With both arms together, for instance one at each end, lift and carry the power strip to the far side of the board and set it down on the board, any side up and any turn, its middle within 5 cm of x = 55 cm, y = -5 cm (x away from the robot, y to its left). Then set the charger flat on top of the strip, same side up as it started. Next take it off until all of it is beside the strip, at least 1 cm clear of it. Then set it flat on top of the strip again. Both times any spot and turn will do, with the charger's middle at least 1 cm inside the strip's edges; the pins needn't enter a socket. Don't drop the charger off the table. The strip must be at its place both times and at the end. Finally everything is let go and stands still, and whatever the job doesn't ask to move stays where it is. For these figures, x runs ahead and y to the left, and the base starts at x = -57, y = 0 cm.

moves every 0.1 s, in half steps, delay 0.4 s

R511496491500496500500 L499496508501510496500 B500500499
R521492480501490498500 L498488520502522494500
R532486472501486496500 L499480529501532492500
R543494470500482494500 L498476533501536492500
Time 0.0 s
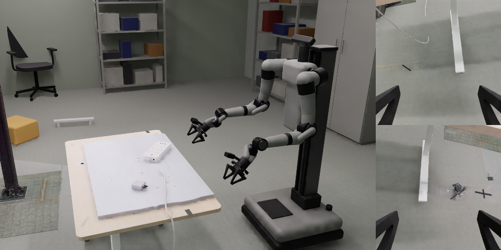C521 R508726788423563490469477592089e624676815 L553730655432566467473519594090e663677699

R546494468499482496500 L498476533501538490500
R546494468500482494500 L497474530499538489500
R546494467500482494500 L497472530499540489500
R545490466500482494500 L497472530499540491500
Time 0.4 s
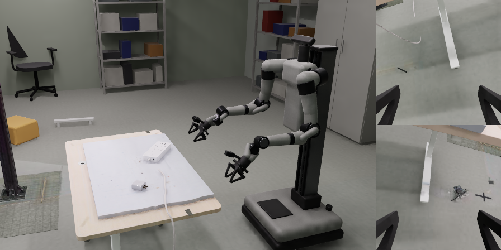C521 R512722784424563485462476590089e626676818 L554728660431570480491520598090e665675694

R546492467500482494500 L499474529497538491500
R546492467500482494500 L498474531497538491500
R546492467502482494500 L496470532494540492500
R546492467502482494500 L495466528494540492500
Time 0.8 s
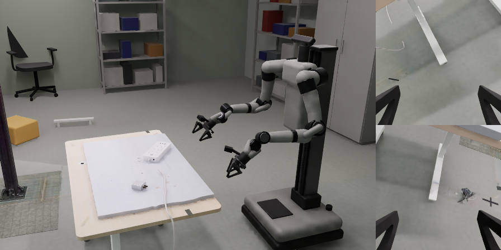C521 R520718777428565476451477584089e630676823 L554724667435576500522519596090e667667683

R546490467499482496500 L495468530494540492500
R546490468500482494500 L495470530494538494500
R548492467502482494500 L497470530494538494500
R547490465502482494500 L498472531492538493500
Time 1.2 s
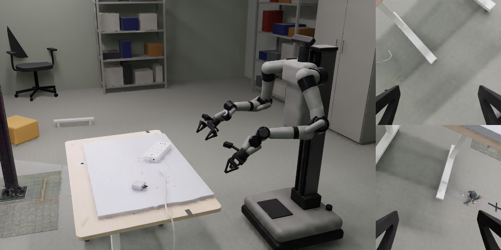C521 R527714771432567469441477577089e631675828 L555721674443581515548518586090e666660676

R546490467500482494500 L497474528492538493500
R546490468500482494500 L497474528492540493500
R544488468502482494500 L497474528492540493500
R547490465502482494500 L499472529491538495500
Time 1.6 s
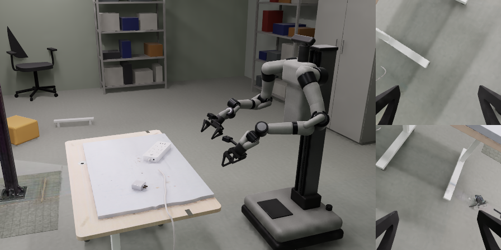C521 R535711765438569462432477570089e632673832 L555716681453584525570519569090e664652671

R545488466501482496500 L499472529489538494500
R542482467501482496500 L499474529489538494500
R544486468502482494500 L498474531490538497500
R544484468502480494500 L498474531490538497500
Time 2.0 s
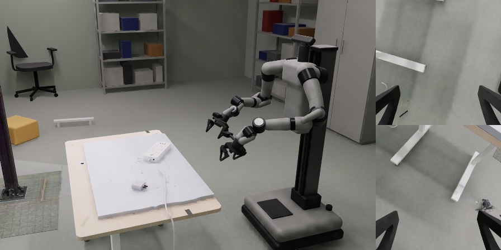C521 R543709759444571457425479563089e631671834 L555712686463588531585519550090e660647669

R544484468501480496500 L499476537490540497500
R544484468503482497500 L497474537490540499500
R544486468504482495500e473474512 L497472537490540499500
R541484469501482496500e471472512 L497474535490538499500
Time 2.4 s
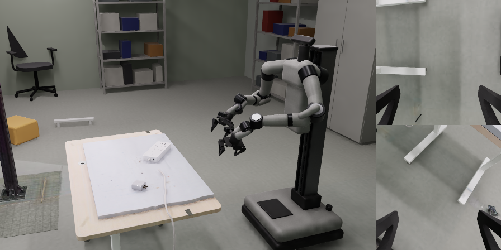C521 R551705752452573451417480552089e629668837 L556708692476591532596518521090e656642668

R519488485502490501500 L497482522494522500500
R519492485503492499500 L498484520494520500500
R526494483501492496500 L500488521494522500500
R525490481501490498500 L498484525494522500500
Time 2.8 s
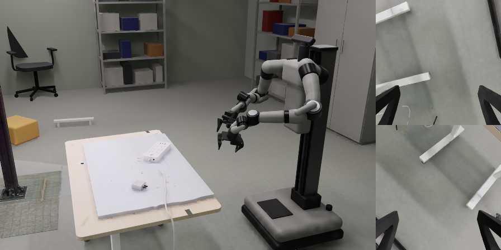C521 R559702747459575447411481542089e626666838 L556705697484594531598518497090e653639668

R519494487501492498500e480478508 L498486518496518501500
R518498491501494498500e478476510 L500490515496514499500
R510498495502496501500 L498492512496512499500
R513500494503494499500 L500490515498514499500
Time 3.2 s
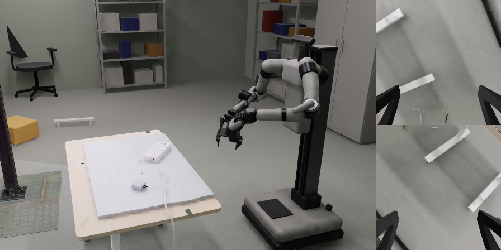C521 R562699743462575446409481538089e623663839 L556702701488595529597518484090e651637669

R515502492501494496500 L500490515497514501500
R515500492 L500490513496514501500
R514502494501496496500e486482506 L500492513498510499500
R512504495e486482506 L497494510
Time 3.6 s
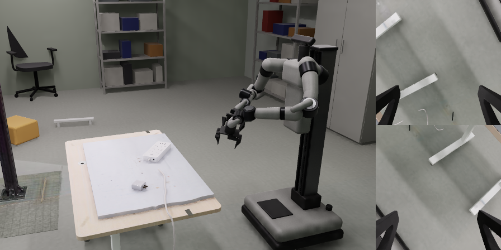C521 R565698741464575445408481534089e620660840 L556701703490595528595517475090e649637669

L499498504
R499506504 L501496504
R501506503 L501496504
R501506503 L501496504
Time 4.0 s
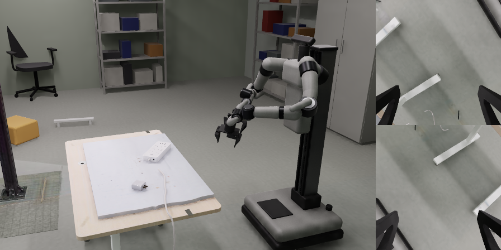C521 R567697740467576444407483531089e618658840 L556700704491596527594517470090e648636669

R501506503 L499496504
R502504501 L499496504
hold
hold
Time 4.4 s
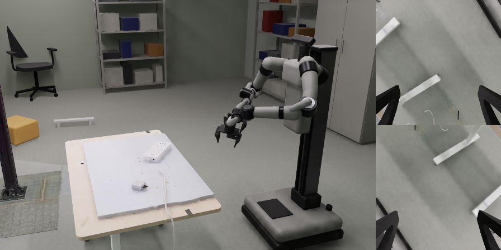C521 R567697740467576445407482531089e617657840 L556700704492596527594517470090e648636670

hold
B505499500
B510498500
B515497500
B518496500
B519495500
B519495500
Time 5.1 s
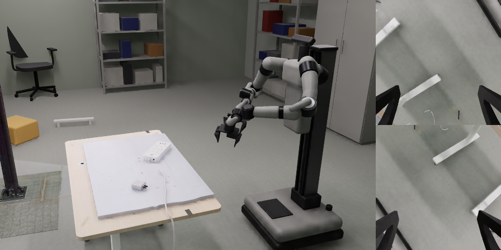C521 R566698740467576445407482531089e616657840 L555700704492596527594517470090e647636669

B519495500
B519495500
B519495500
B518495500
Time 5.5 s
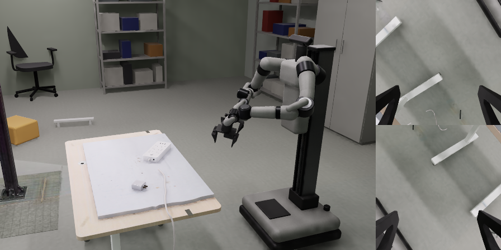C521 R562698740467576445407482531089e612657839 L551700703492596527594517470090e643636669

B518495500
B518495500
B519495500
B519495500
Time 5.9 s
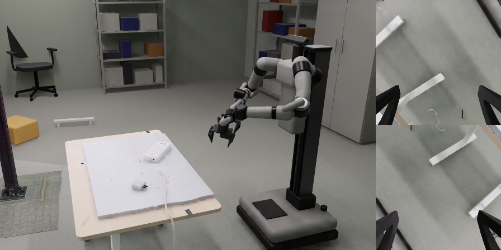C521 R557698739467576445407482531089e608657839 L546700703492596527594517470090e638636668

B519495500
B519495500
B519495500
B519494500
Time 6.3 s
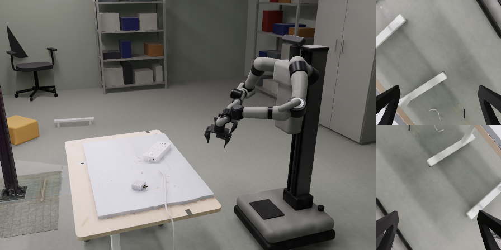C521 R551698739467576445407482531089e602657838 L540700702492596527594517470090e632636668

B519494500
B519494500
B519495500
B519495500
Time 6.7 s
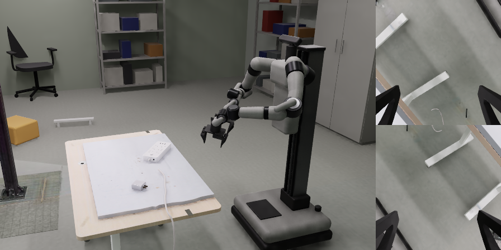C521 R547698738467576445407482531089e598657838 L536700702492596527594517470090e628636667

B519495500
B519495500
B519495500
B518495500
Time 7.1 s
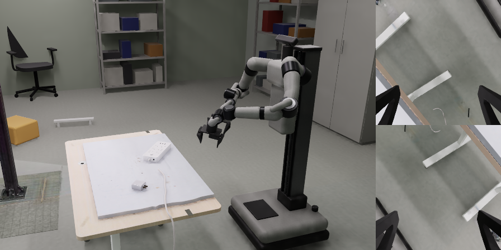C521 R542698738467576445407482531089e593657838 L531700702492596527594517470090e623636667

B518495500
B518495500
B519495500
B519495500
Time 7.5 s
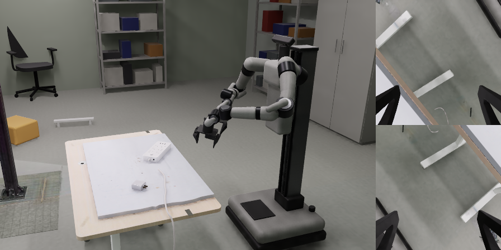C521 R537698737467576445407482531089e587657837 L525700701492596527594517470090e618636667

B519495500
B519495500
B519495500
B519495500
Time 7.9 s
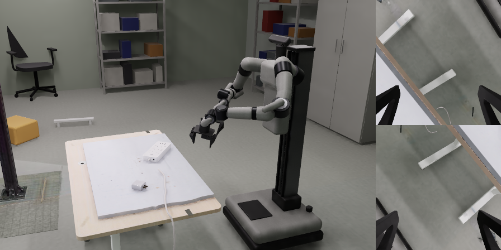C521 R532698737467576445407482531089e582657837 L521700701492596527594517470090e613636666

B519495500
B519495500
B519495500
B519495501
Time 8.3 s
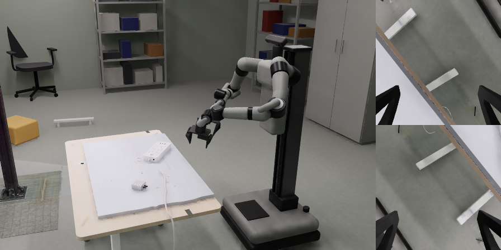C521 R527698736467576445407482531089e578657836 L516700700492596527594517470090e608636666

B519495500
B519495500
B518495500
B518495500
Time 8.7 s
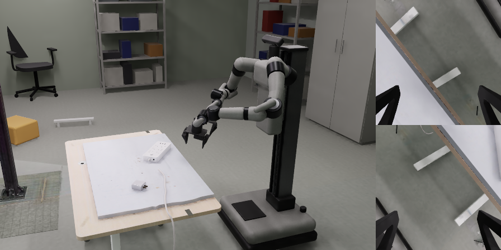C521 R523698736467576445407482531089e573657836 L511700700492596527594517470090e604636665

B518495500
B519495500
B519494500
B519494500
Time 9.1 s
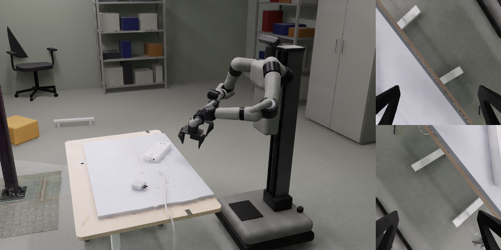C521 R517698735467576445407482531089e568657835 L506700699492596527594517470090e598636665

B519494500
B519495500
B519495500
B519495500
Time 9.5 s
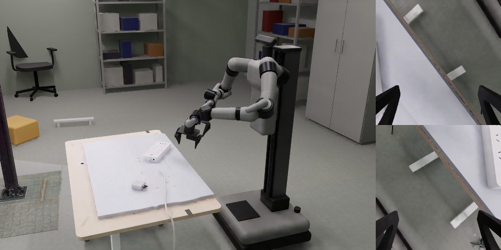C521 R513698735467576445407482531089e564657835 L502700699492596527594517470090e594636664

B519495500
B519495500
B519495500
B519495500
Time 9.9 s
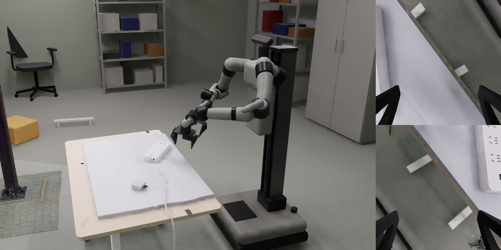C521 R508698735467576445407482531089e559657834 L497700698492596527594517469090e589636664

B519495500
B519495500
B518495500
B518495500
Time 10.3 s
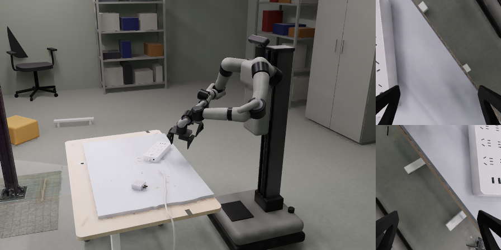C521 R502698734467576445407482531089e553657834 L491700698492596527594517469090e583636663

B518495500
B519495500
B519495500
B519495500
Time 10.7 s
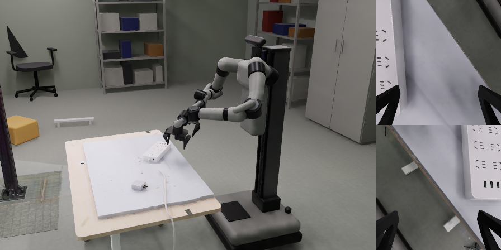C521 R497698734467576445407482531089e548657833 L486700697492596527594517469090e578636663

B519495500
B519495500
B519495500
B519495500
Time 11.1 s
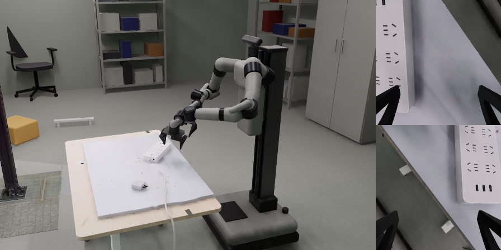C521 R493698733467576445407482531089e544657833 L482700697492596527594517469090e574636662

B519495500
B519495500
B519495500
B519494500
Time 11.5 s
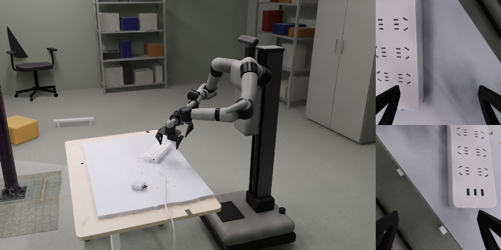C521 R488698733467576445407482531089e539657832 L477700696492596527594517469090e569636662

B519494500
B519494500
B519495500
B518495500
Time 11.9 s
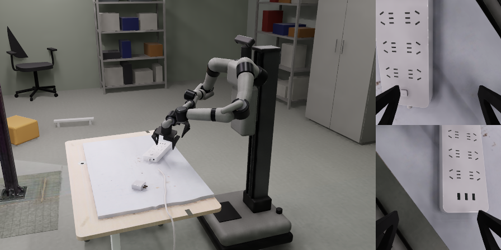C521 R483698732467576445407482531089e534657832 L472700696492596527594517469090e564636661

B518495500
B518495500
B519495500
B514496501
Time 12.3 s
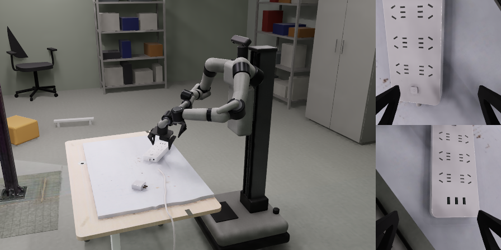C521 R478698732467576445407482531089e529657832 L467700696492596527594517469090e559636661

B509497500
B505498500
hold
hold
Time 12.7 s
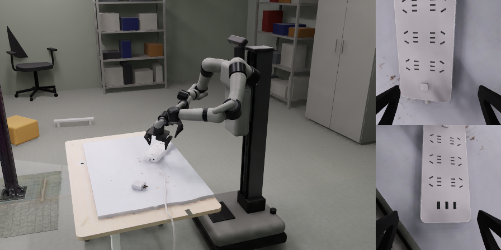C521 R474698732467576445407482531089e525657831 L463700695492596527594517469090e555636661

hold
hold
R495514496 L492510498
R490528491 L485520495497502501500
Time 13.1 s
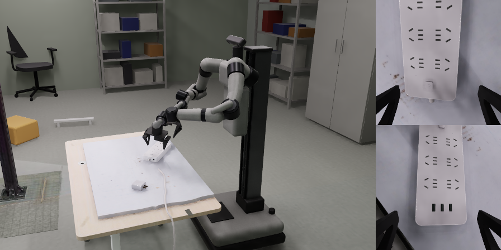C521 R473698731467576445407482531089e523657831 L462700695492596527594517469090e553636661

R489536488 L480524491
R488532486 L477522493499502502500
R493528489e492496493 L483524495
R497530495e492492498 L489526496
R498522499 L496524499
R497520503 L499524497
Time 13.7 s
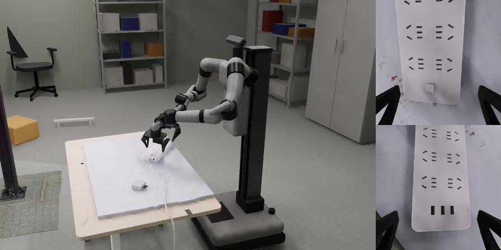C521 R471705730467577445407482532089e523658829 L459705694493596526593516467090e551638663

R492510504 L492516499
R486506506 L484508503
R481502507 L479500506
R479500508 L478500503500500500500
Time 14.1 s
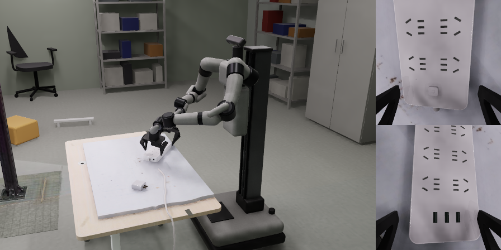C521 R471709729467576444407483531089e522658829 L458708694492596526593516467090e549640665

R481504507498500493500 L483506501496500492500
R486512504494500486500 L485508500492500485500
R491518503493500481500 L489510503493500483500
R495518503493500481500e490494497 L489510503495500484500
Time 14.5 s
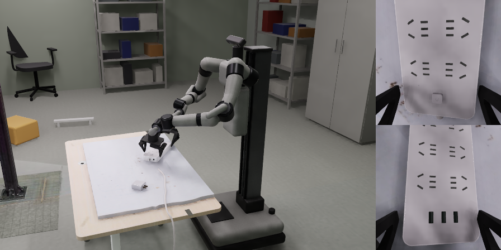C521 R468711730467576445407483532089e522658829 L456711696493596527593516467090e546641668

R498514499496500486500e492494498 L491510501495500488500
R496510499496500492500 L493508502496500492500
R499506497 L494504500e485482508
L494500498e489480503
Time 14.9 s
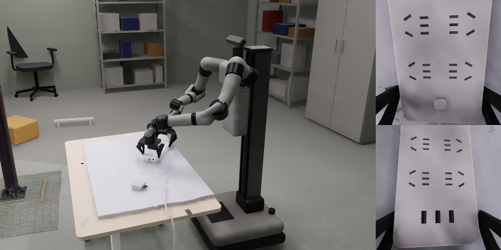C521 R467714731476578442405495532089e521657828 L455714695505597522594503467090e540640673

R499500497501500498494 L495496496499500502494
R498500499501500498494 L496498499501500503494
R501500498500500500488 L499500502502500501488
R503500499500498500488 L499502502502500501488
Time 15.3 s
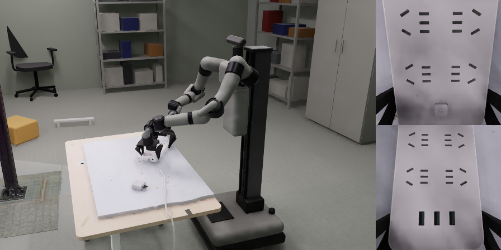C521 R466715731478578441405498532089e520657828 L454715695509598520594498467090e536639676

R500498500500498500494 L499502502502500501494
R502500501501500498494 L500502500499500502494
R503480499501500498494 L498480499499500502494
R503462499500500500504 L498462499500500500504
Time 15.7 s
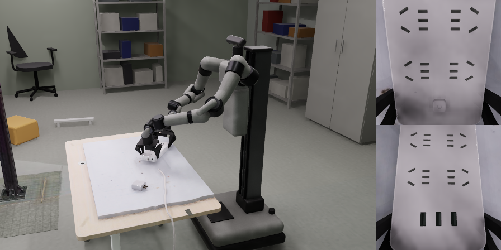C521 R466715731478578441405498532085e520657828 L454715695509598521594499467085e536638675

R499440497 L498440499
R497430497 L495426496
R497452497 L495448496e501464484
R499480497 L497478495e498474493
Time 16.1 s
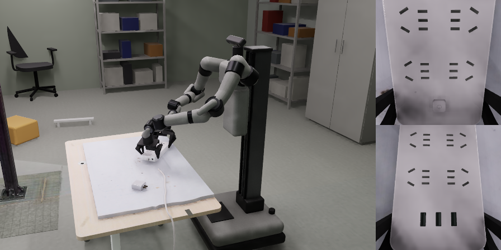C521 R467713731480579442405500532085e520656828 L455713696509597522594499467085e536636674

R498496499 L499494497
L501498496
L499496497
L499496497
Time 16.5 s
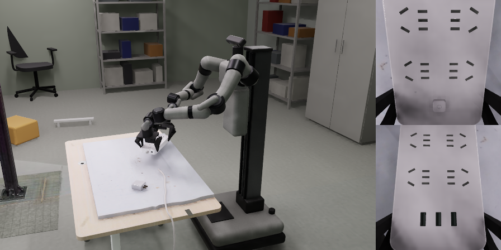C521 R466705731479578441405499532085e518654829 L454704695508597521594500467085e537632672

L499496497
L499496497
L498496499
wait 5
B505500501
B510501501
B515502501
B518502501
B519503502
B519503502
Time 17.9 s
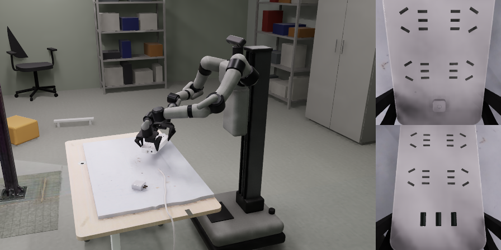C521 R465704731479578441405499533085e517654829 L453704695508597521594499466085e536631671

B518504502
B518504502
B518504501
B518504502
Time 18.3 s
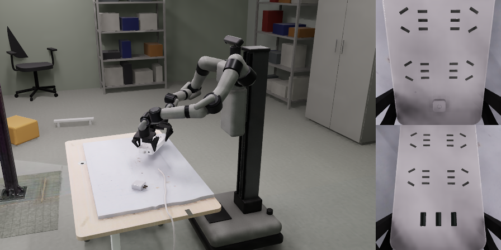C521 R461704729479578441405499532085e514654827 L449704693508597521594499467085e532631670

B519504502
B519504502
B519504502
B519504501
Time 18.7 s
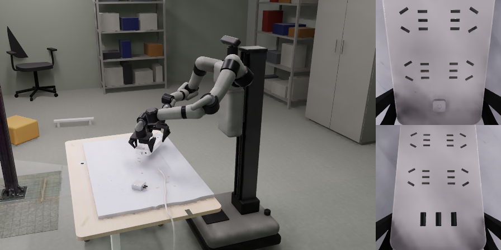C521 R457704726479578441405499532085e509654825 L445704691508597521594499467085e529631667

B518504501
B518504502
B518504502
B518504502
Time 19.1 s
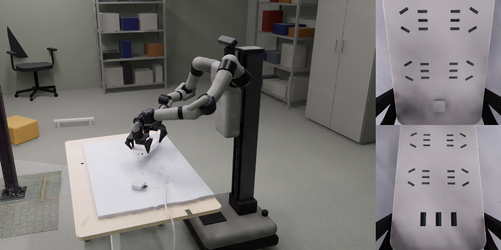C521 R453704724479578441405499532085e504654823 L441704688508597521595499467085e525631665

B519504502
B519504502
B519504502
B519504501
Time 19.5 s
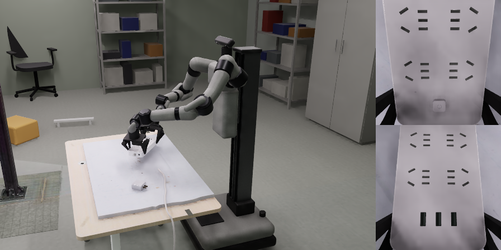C521 R449704721479578441405499531085e500654820 L437704685508597521595499468085e521631663

B518504501
B518504502
B518504502
B519504502
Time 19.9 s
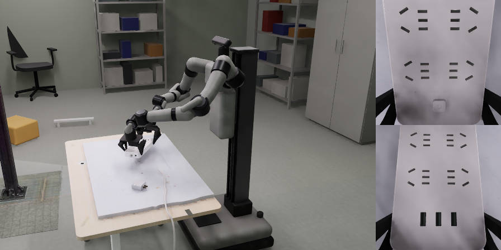C521 R444704718480578441405499531085e495654817 L432704682508597521595499468085e516631660

B519504502
B519504502
B514503501
B509503501
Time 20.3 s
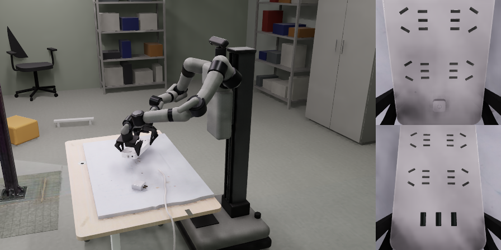C521 R441704716480578441405499531085e491654815 L429704680508597521595499468085e513631658

hold
hold
hold
hold
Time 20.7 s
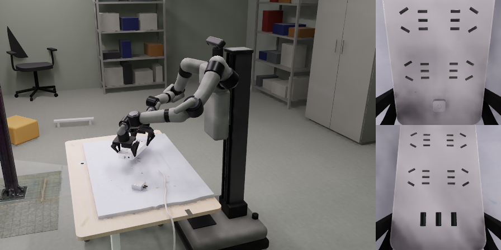C521 R437704713480578441405499530085e488654813 L425704678508597521595499469085e510631656

R485500499499492497500 L495500496500492500500
R471500498499484497500 L491500490502482501500
R452498498499474497500 L483500488501474503500
R440496496500472500500 L477500486501470503500
R430496495500468500500 L474498485501468503500e492488504
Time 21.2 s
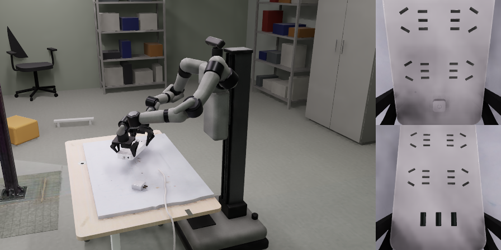C521 R436705713481578440404499529085e485652812 L425704677508597521595499470085e509632656

R425494491500466500500 L470496483501466503500e489486507
R452492492500478500500 L477492488499478504500
R449494493499480502500 L479492488499478504500
R438496489497472501500 L477496486499470502500
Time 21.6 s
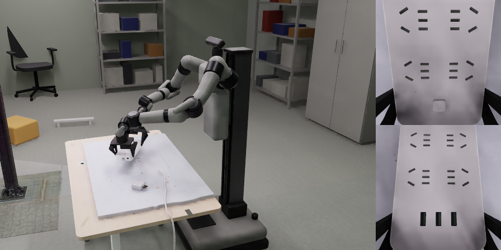C521 R426705712494578438400500510085e479646810 L422704675504597523599498489086e509631656

R436502488500470500500 L475504487499468502500
R443508489500476500500 L474508491501474503500
R467506493500486500500 L484506492499486502500
R481516493498492499500 L491518495499492502500
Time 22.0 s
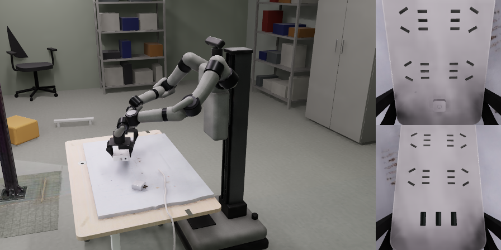C521 R415705710506578437400500491085e473643803 L418704673500597522600498508086e507630658

R484526499498494499500 L494528494499492502500
R488528498501494498500 L495528496501492503500
R494522500 L497524497
R495518502 L495520496
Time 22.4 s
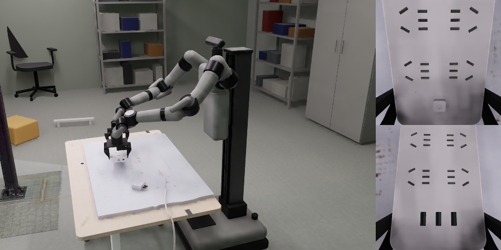C521 R407706709512578438402499479085e470642794 L415705672497598522598499519086e505631660

R495516502 L493516495
R496516501 L495516496
R498512499 L498512495
R498510499 L497512497
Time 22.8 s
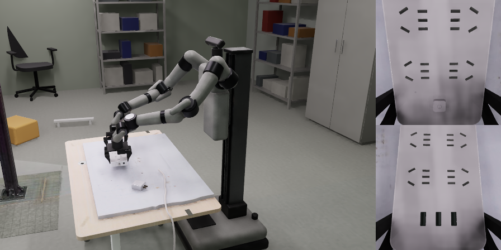C521 R406711708514578440403499476085e469643790 L415711672496597522597498523086e504633661

R497512503 L495514496
R496512501 L494514498
R497510501 L495510496
R498504499 L496504494
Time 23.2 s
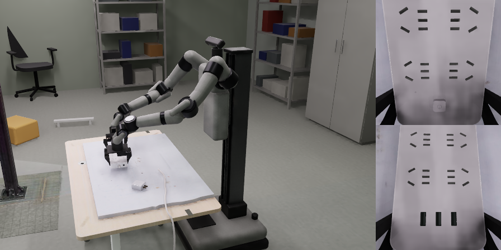C521 R406714708514578440403499476085e469644788 L415713672496597522597498523086e504634663

L496502494
L498502495
L498502495
L498504495
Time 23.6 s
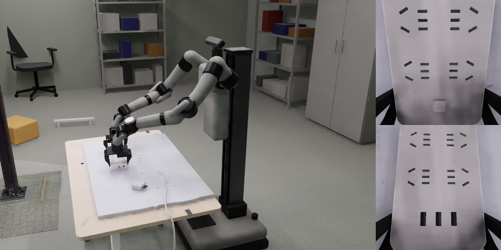C521 R406715709514578440403499476085e469645788 L415715672496597522597498523086e503635663

L498502495
L498500495
L498500495
hold
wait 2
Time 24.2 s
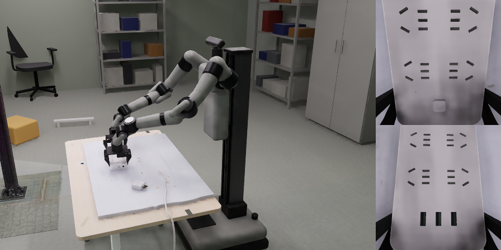C521 R405715708514578439403499476085e469645787 L414715672495597522597500523085e503635664

R502502501501500498514 L498500499500500500514
R502502501501500498505 L498500499500500500505
hold
R494500504 L506502506
R496500505 L506502506
R496500505 L507502505
R495478502 L505480504
R497454501 L504458501
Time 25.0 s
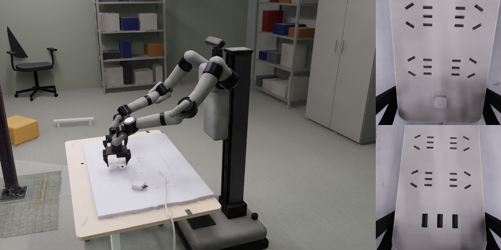C521 R406715708515578439403500476089e469645787 L413714671493597522597501524089e503635663

R499432508 L504432489500496500500
R498416512 L509420474500490500500
R503440528 L526444450504480501500
R509466541 L538474433506470502500
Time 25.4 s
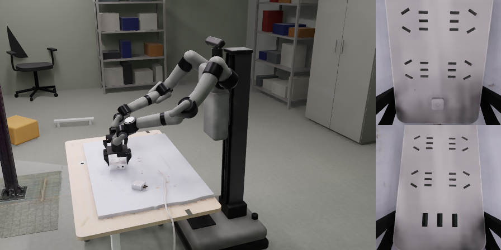C521 R407712708515578439403501477089e469643789 L414712673495597523598500522089e505634661

R512490538 L537498437504474499500
R513502541 L541512438506472500500
R516502539 L538508439509468503500
R514502532 L531506447507476505500
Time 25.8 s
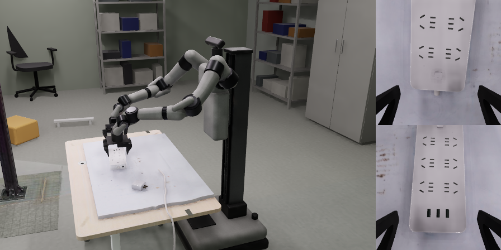C521 R407699712514578438403499476089e469639798 L418699665490596525594501534089e511630653

R511502536 L536510440505474504500
R515498537 L540508440509470505500
R512500532 L533506448506474502500
R510500533 L536510438504474501500
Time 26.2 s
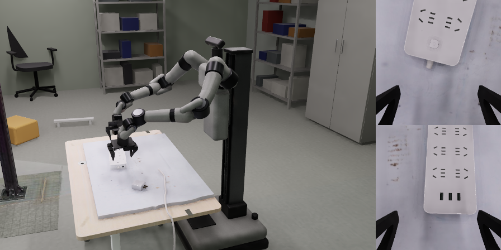C521 R410699719515578439403500476089e471637804 L424700656484595528588500548089e519630647

R513498534 L537508443509470505500
R511498529 L535508449505474504500
R509500535 L542514440503474503500
R515498537 L541510442506472506500
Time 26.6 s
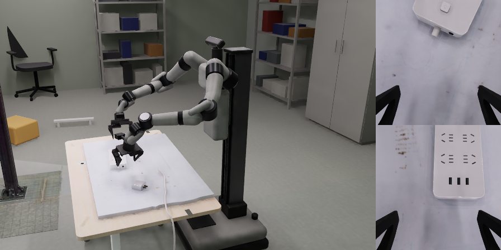C521 R413699725516578439403501476089e474635810 L430700646474592530577500564089e529632642

R510498531 L535506449505476504500
R508500532 L537512447504476501500
R510496527 L533508454505476504500
R508494526 L532508456503478503500
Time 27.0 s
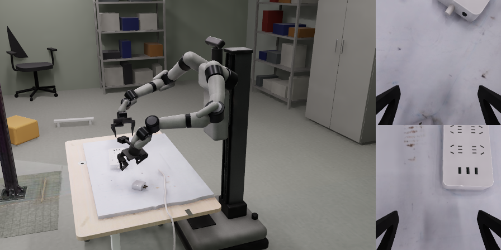C521 R416699732516578440403501476089e476633815 L436701636465589529564501577089e536633639

R503498522 L528508463501484503500
R503496516 L522506474501486503500
R504496512 L517504476501488503500
R502496511 L516504478500490500500
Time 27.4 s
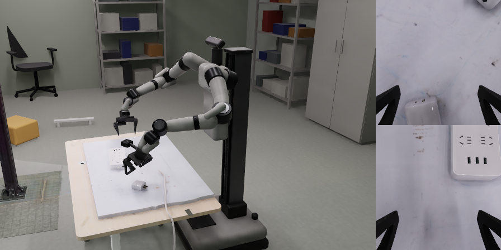C521 R418699736516578440403501476089e478631819 L441702628459587526553500585089e542633637

R500498511 L515504482500492500500
R502496507 L512502485499492502500
R500496506 L512500483499492502500
R500496506 L512502485502492501500
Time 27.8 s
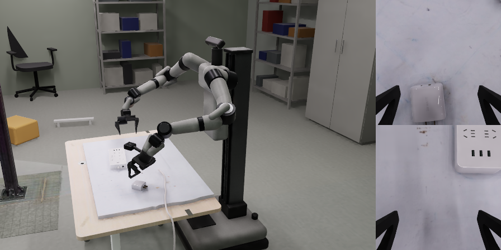C521 R419699739516578440403501476089e479629821 L444702624455586524547500588089e546633636

R500496506 L510502484500494500500
R501496503 L506502489
R498496499 L505500493e506508500
R499496497 L504500495
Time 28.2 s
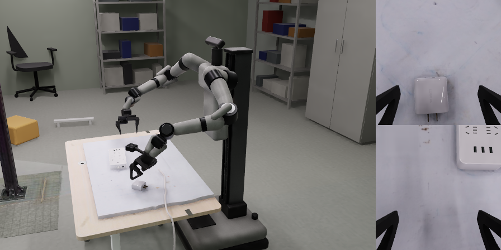C521 R419699741516578440403501476089e480628822 L445703622453585523543500590089e548633636

R499496497 L505502498
R498496499 L505506504
L503504503
L504502501
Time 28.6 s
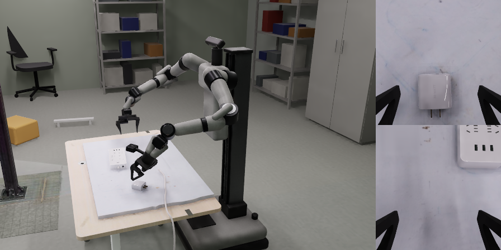C521 R419698742516578440403501476089e480628823 L446702619452585521541501591089e549634636

hold
hold
hold
hold
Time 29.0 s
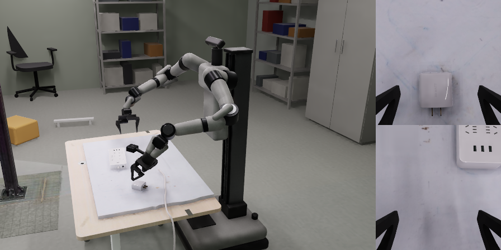C521 R419698742515578440403500476089e480628823 L446702620452585521541501591089e549634636

hold
L500520494502494501495
L498542489502490501495
L499554491502490501493
L501552498500494500500
L495542502
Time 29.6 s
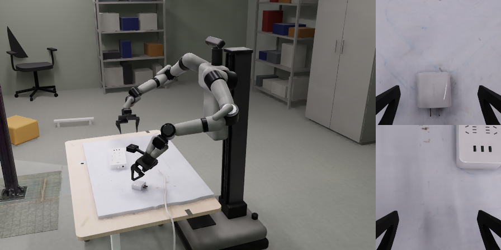C521 R419698741515578440403500476089e480628823 L446704620452585521540500592086e548636637

L496538501
L499526504499500502495
L501514504500500500495
L497504501499500502490
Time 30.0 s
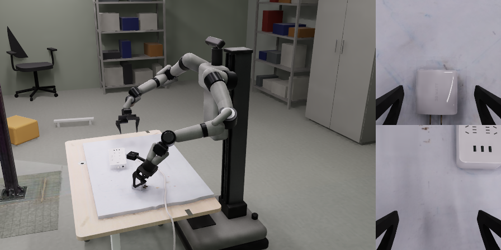C521 R419698741515578440403500476089e480628823 L446712618452585519536500593081e547640638

L497502503499500502490
L497502501499500502490
L497502501500500500490
L499502504500502500490
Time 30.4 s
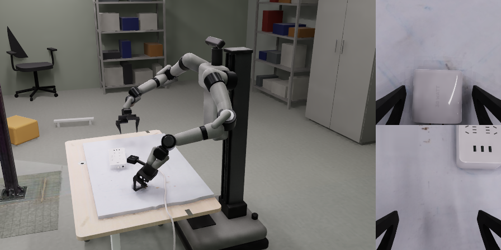C521 R419698741515578440403500476089e480628823 L446715618451585519536499593073e547642639

L499502502500500500490
L498498499500500500490
L498496499500500500490
L500500500500500500490
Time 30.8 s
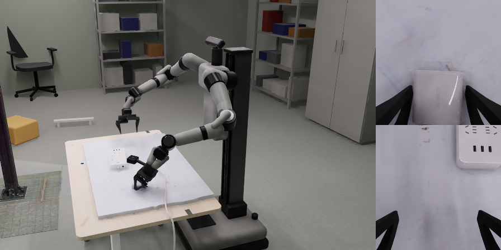C521 R419698741515578440403500476089e480628823 L446716619452585519536499593055e547642639

L500500500500500500495
L500500500500500500495
L500476500500500500495
L500452500500500500505
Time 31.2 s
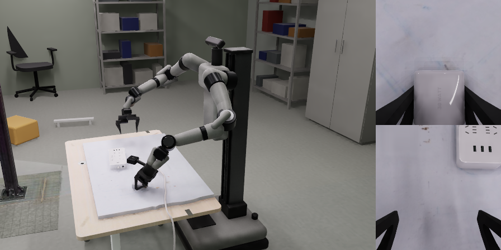C521 R419698741515578440403500476089e480628823 L446716619451585519536500593050e547642639

L499428497
L498414489
L496438486
L498472489
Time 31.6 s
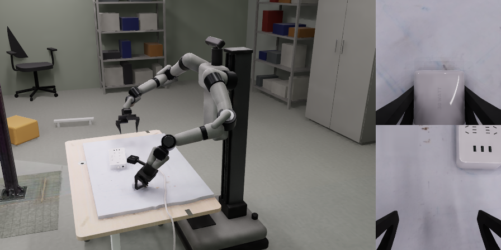C521 R419698741515578440403500476089e480628823 L447714620452585520536498593050e547640638

L501496496
hold
hold
hold
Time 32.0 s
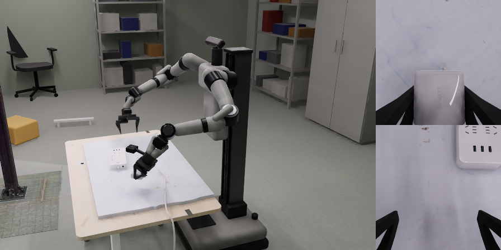C521 R419698741515578440403500476089e480628823 L445702619451585519536500593050e549635636

hold
L489498519500502500500
L477498543
L464496566499506502500
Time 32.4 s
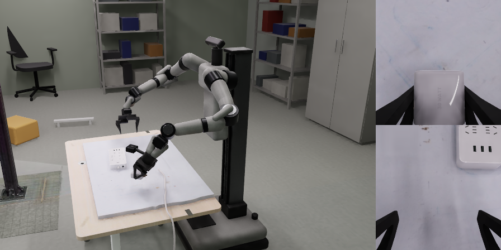C521 R419698741515578440403500476089e480628823 L446702619451585519536500593050e549635636

L457494574499508502500
L462492561499508502500
L461490558499506504500
L461492563497506503500
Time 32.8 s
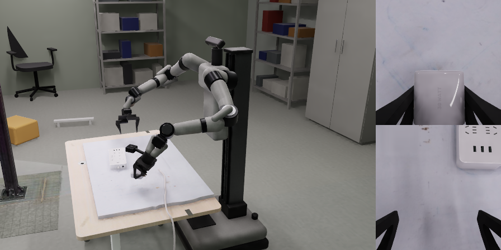C521 R419698741515578440403500476089e480628823 L444703625452586520537499593050e547636637

L458494572499508502500
L457492574499508502500
L455490569499506504500
L457492568499506502500
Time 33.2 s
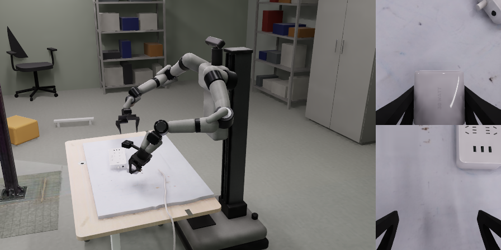C521 R419698741515578440403500476089e480628823 L437703637453585522540499592050e542640639

L459492570499508502500
L457492568497506501500
L457492568497506503500
L459492570499506504500
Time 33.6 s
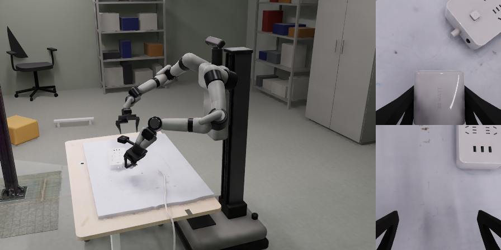C521 R419698741515578440403500476089e480628823 L429703653454585525545498589050e534643643

L459494570499508502500
L460494566497506501500
L459492568497506501500
L463494563499506502500
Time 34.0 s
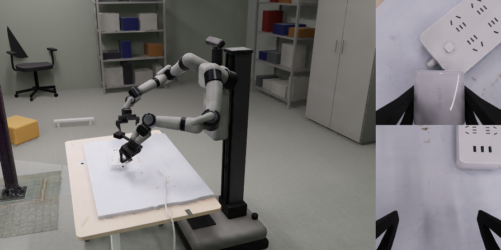C521 R419698741515578440403500476089e480628823 L423702664454585526548499588050e528645648

L470496551499506502500
L476502538
L479504531
L482506528497504501500
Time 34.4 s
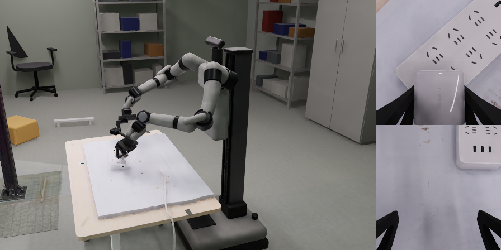C521 R419698741515578440403500476089e480628823 L416703677456585528551498586050e520647653

L487502519
L489502513
L490504511
L492510512
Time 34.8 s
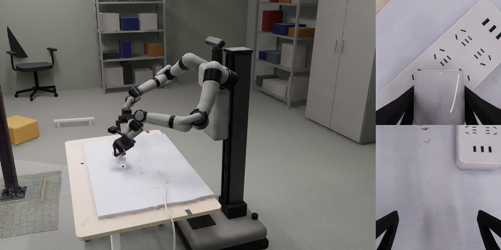C521 R419698741515578440403500476089e480628823 L413705683456585528552498585050e516647657

L492510512
L495510509
L495512507
L496508505499502502531
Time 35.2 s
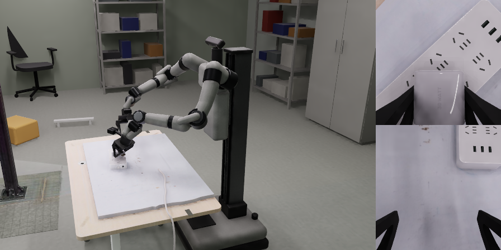C521 R419698741515578440403500476089e480628823 L412706684457586528552498585050e515648659

L498506506499502502531
L497500508499502502522
L498500506
L498502506
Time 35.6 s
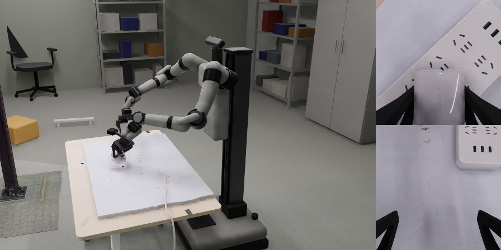C521 R419698741515578440403500476089e480628823 L412708684456585528552499585068e514648660

L498502506
L500502506
hold
hold
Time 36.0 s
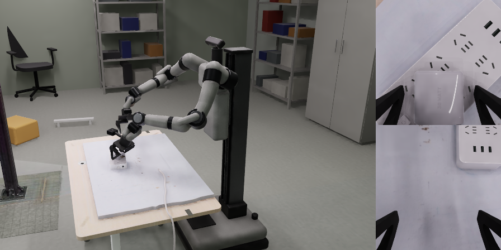C521 R419698741515578440403500476089e480628823 L412708684456585528552499585080e514648660

hold
hold
L500500500500500500495
L500500500500500500495
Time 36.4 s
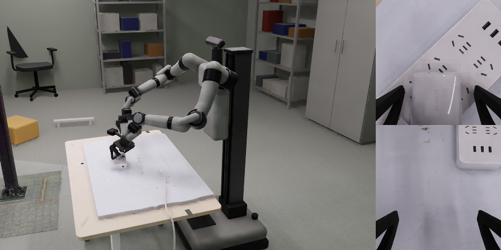C521 R419698741515578440403500476089e480628823 L412708685456585528553499585080e514648660

L500500500500500500490
L500498500499500502490
L500500500500500500490
L500500500500500500490
L500500500500500500490
L498498499500500500490
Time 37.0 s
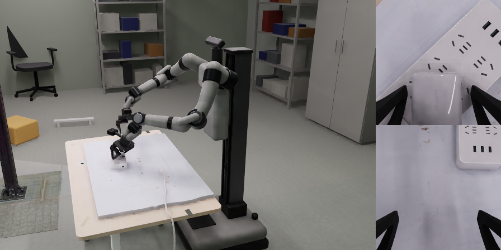C521 R419698741515578440403500476089e480628823 L412708685456585528553500585067e514648660

L501500498500500500490
L500498500500500500490
L498498499500500500490
L498500499500500500495
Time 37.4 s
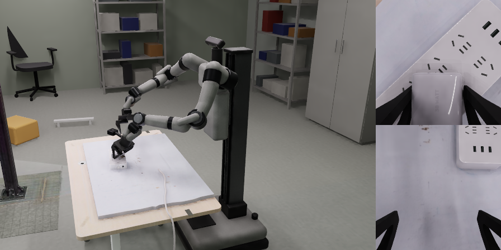C521 R419698741515578440403500476089e480628823 L412708685456585528553500585051e514649660

L500500500500500500495
L511480504500502500495
L521456507499502502505
L545464511
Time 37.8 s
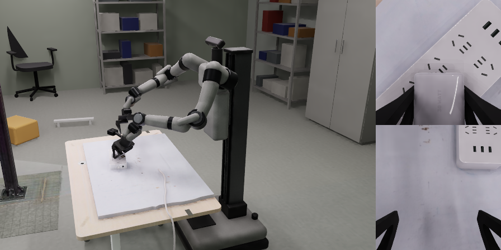C521 R419698741515578440403500476089e480628823 L412708685456585528553500585050e515648660

L565488508
L577512504
L578520502499498496500
L573512504
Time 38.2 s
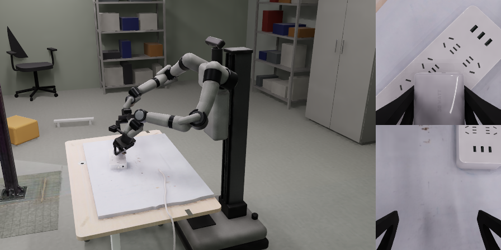C521 R419698741515578440403500476089e480628823 L414701688454584529555502584050e518649657

L564508503
L544528496
L523538493
L515536495
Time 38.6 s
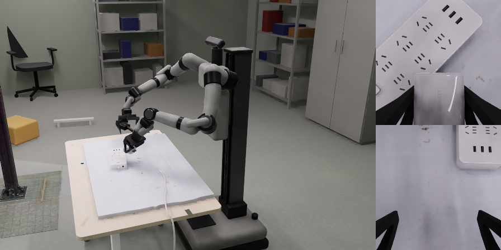C521 R419698741515578440403500476089e480628823 L429702691455584529555501583050e528653653

L510528495
L507524498
L503522497
L501520496
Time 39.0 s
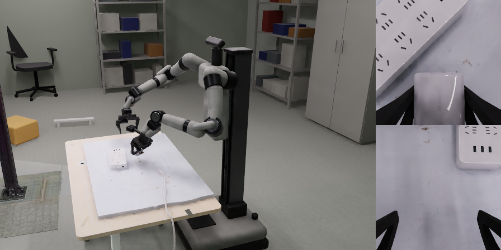C521 R419698741515578440403500476089e480628823 L435708691455584529555500584050e534656652

L501518498
L500518500
L500518500
L499514502
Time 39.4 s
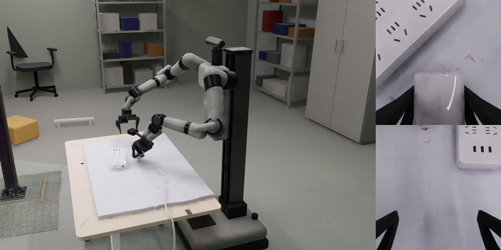C521 R419698741515578440403500476089e480628823 L436711691455585529554500584050e535657653

L499508502
hold
hold
hold
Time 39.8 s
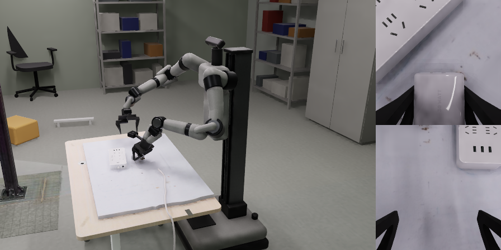C521 R419698741515578440403500476089e480628823 L436715690455585528554501584050e535657653

L499472502
L501446503501498498500
L472430496
L432426476
L416450475
L417474482
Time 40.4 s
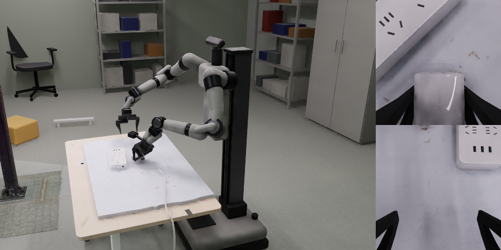C521 R419698741515578440403500476089e480628823 L438712693457585530555498584050e533656653

L427490483
L436496490
L436500495
L455510497
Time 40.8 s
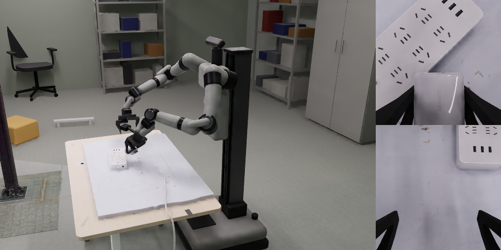C521 R419698741515578440403500476089e480628823 L424704688456586528553500585050e524652655

L472516501
L489516502
L494512504
L497504501500500500531
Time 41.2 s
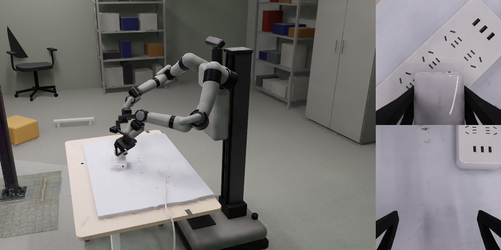C521 R419698741515578440403500476089e480628823 L413706685456586527552500585050e516648658

L499500502500500500531
L500498500500500500522
hold
hold
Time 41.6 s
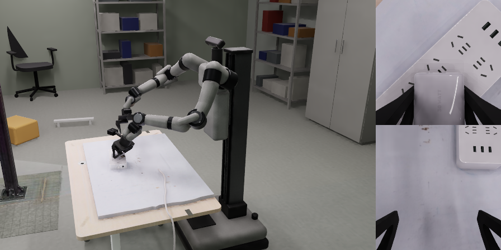C521 R419698741515578440403500476089e480628823 L411708686455585528553500585059e514648660

hold
hold
L501472498
L501444498501500503500
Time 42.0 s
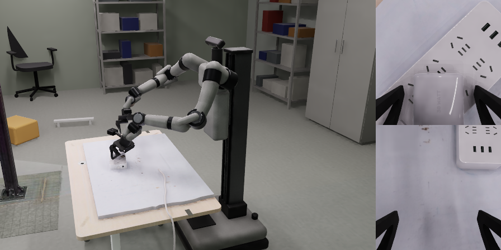C521 R419698741515578440403500476089e480628823 L411708686456585528553500585080e514648659

L496410499506500513500
L494396494510498520500
L498440487506496513500
L508492490
L511516493
L506510494
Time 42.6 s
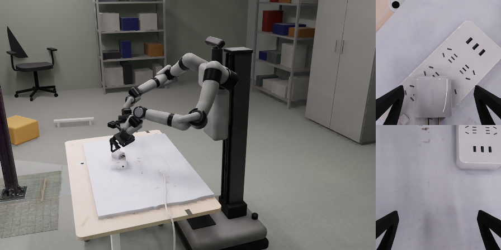C521 R419698741515578440403500476089e480628823 L410690687448579532554502584080e516647657

L501504496
L501504496
L503504497
hold
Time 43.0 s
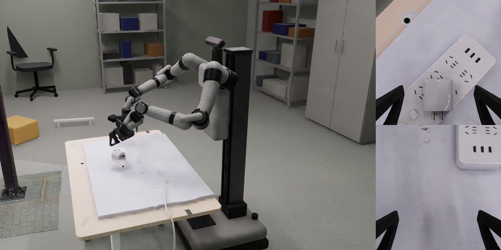C521 R419698741515578440403500476089e480628823 L410690687447579532553501584080e517647656

hold
hold
hold
hold
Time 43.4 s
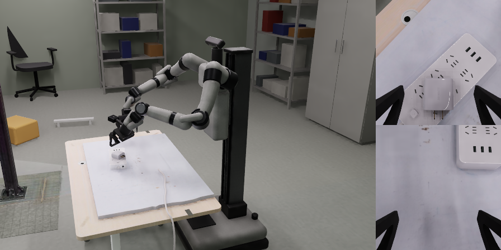C521 R419698741515578440403500476089e480628823 L411691686448579532553501585080e517647656

hold
hold
hold
hold
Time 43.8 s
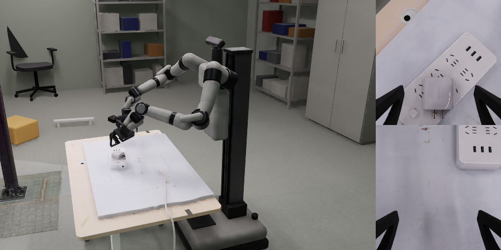C521 R419698741515578440403500476089e480628823 L411691686448579532553501585080e518647656

hold
hold
hold
hold
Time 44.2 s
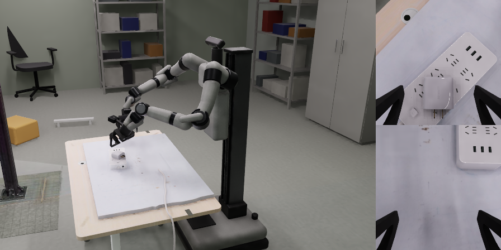C521 R419698741515578440403500476089e480628823 L411691686448579532553501585080e518647656

hold
hold
hold
hold
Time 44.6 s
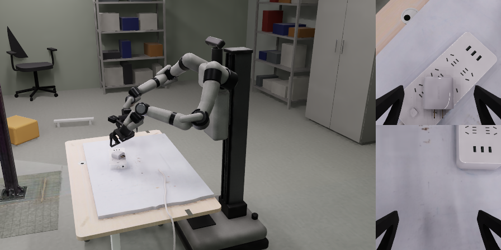C521 R419698741515578440403500476089e480628823 L411691686448579532553501585080e518647656

done
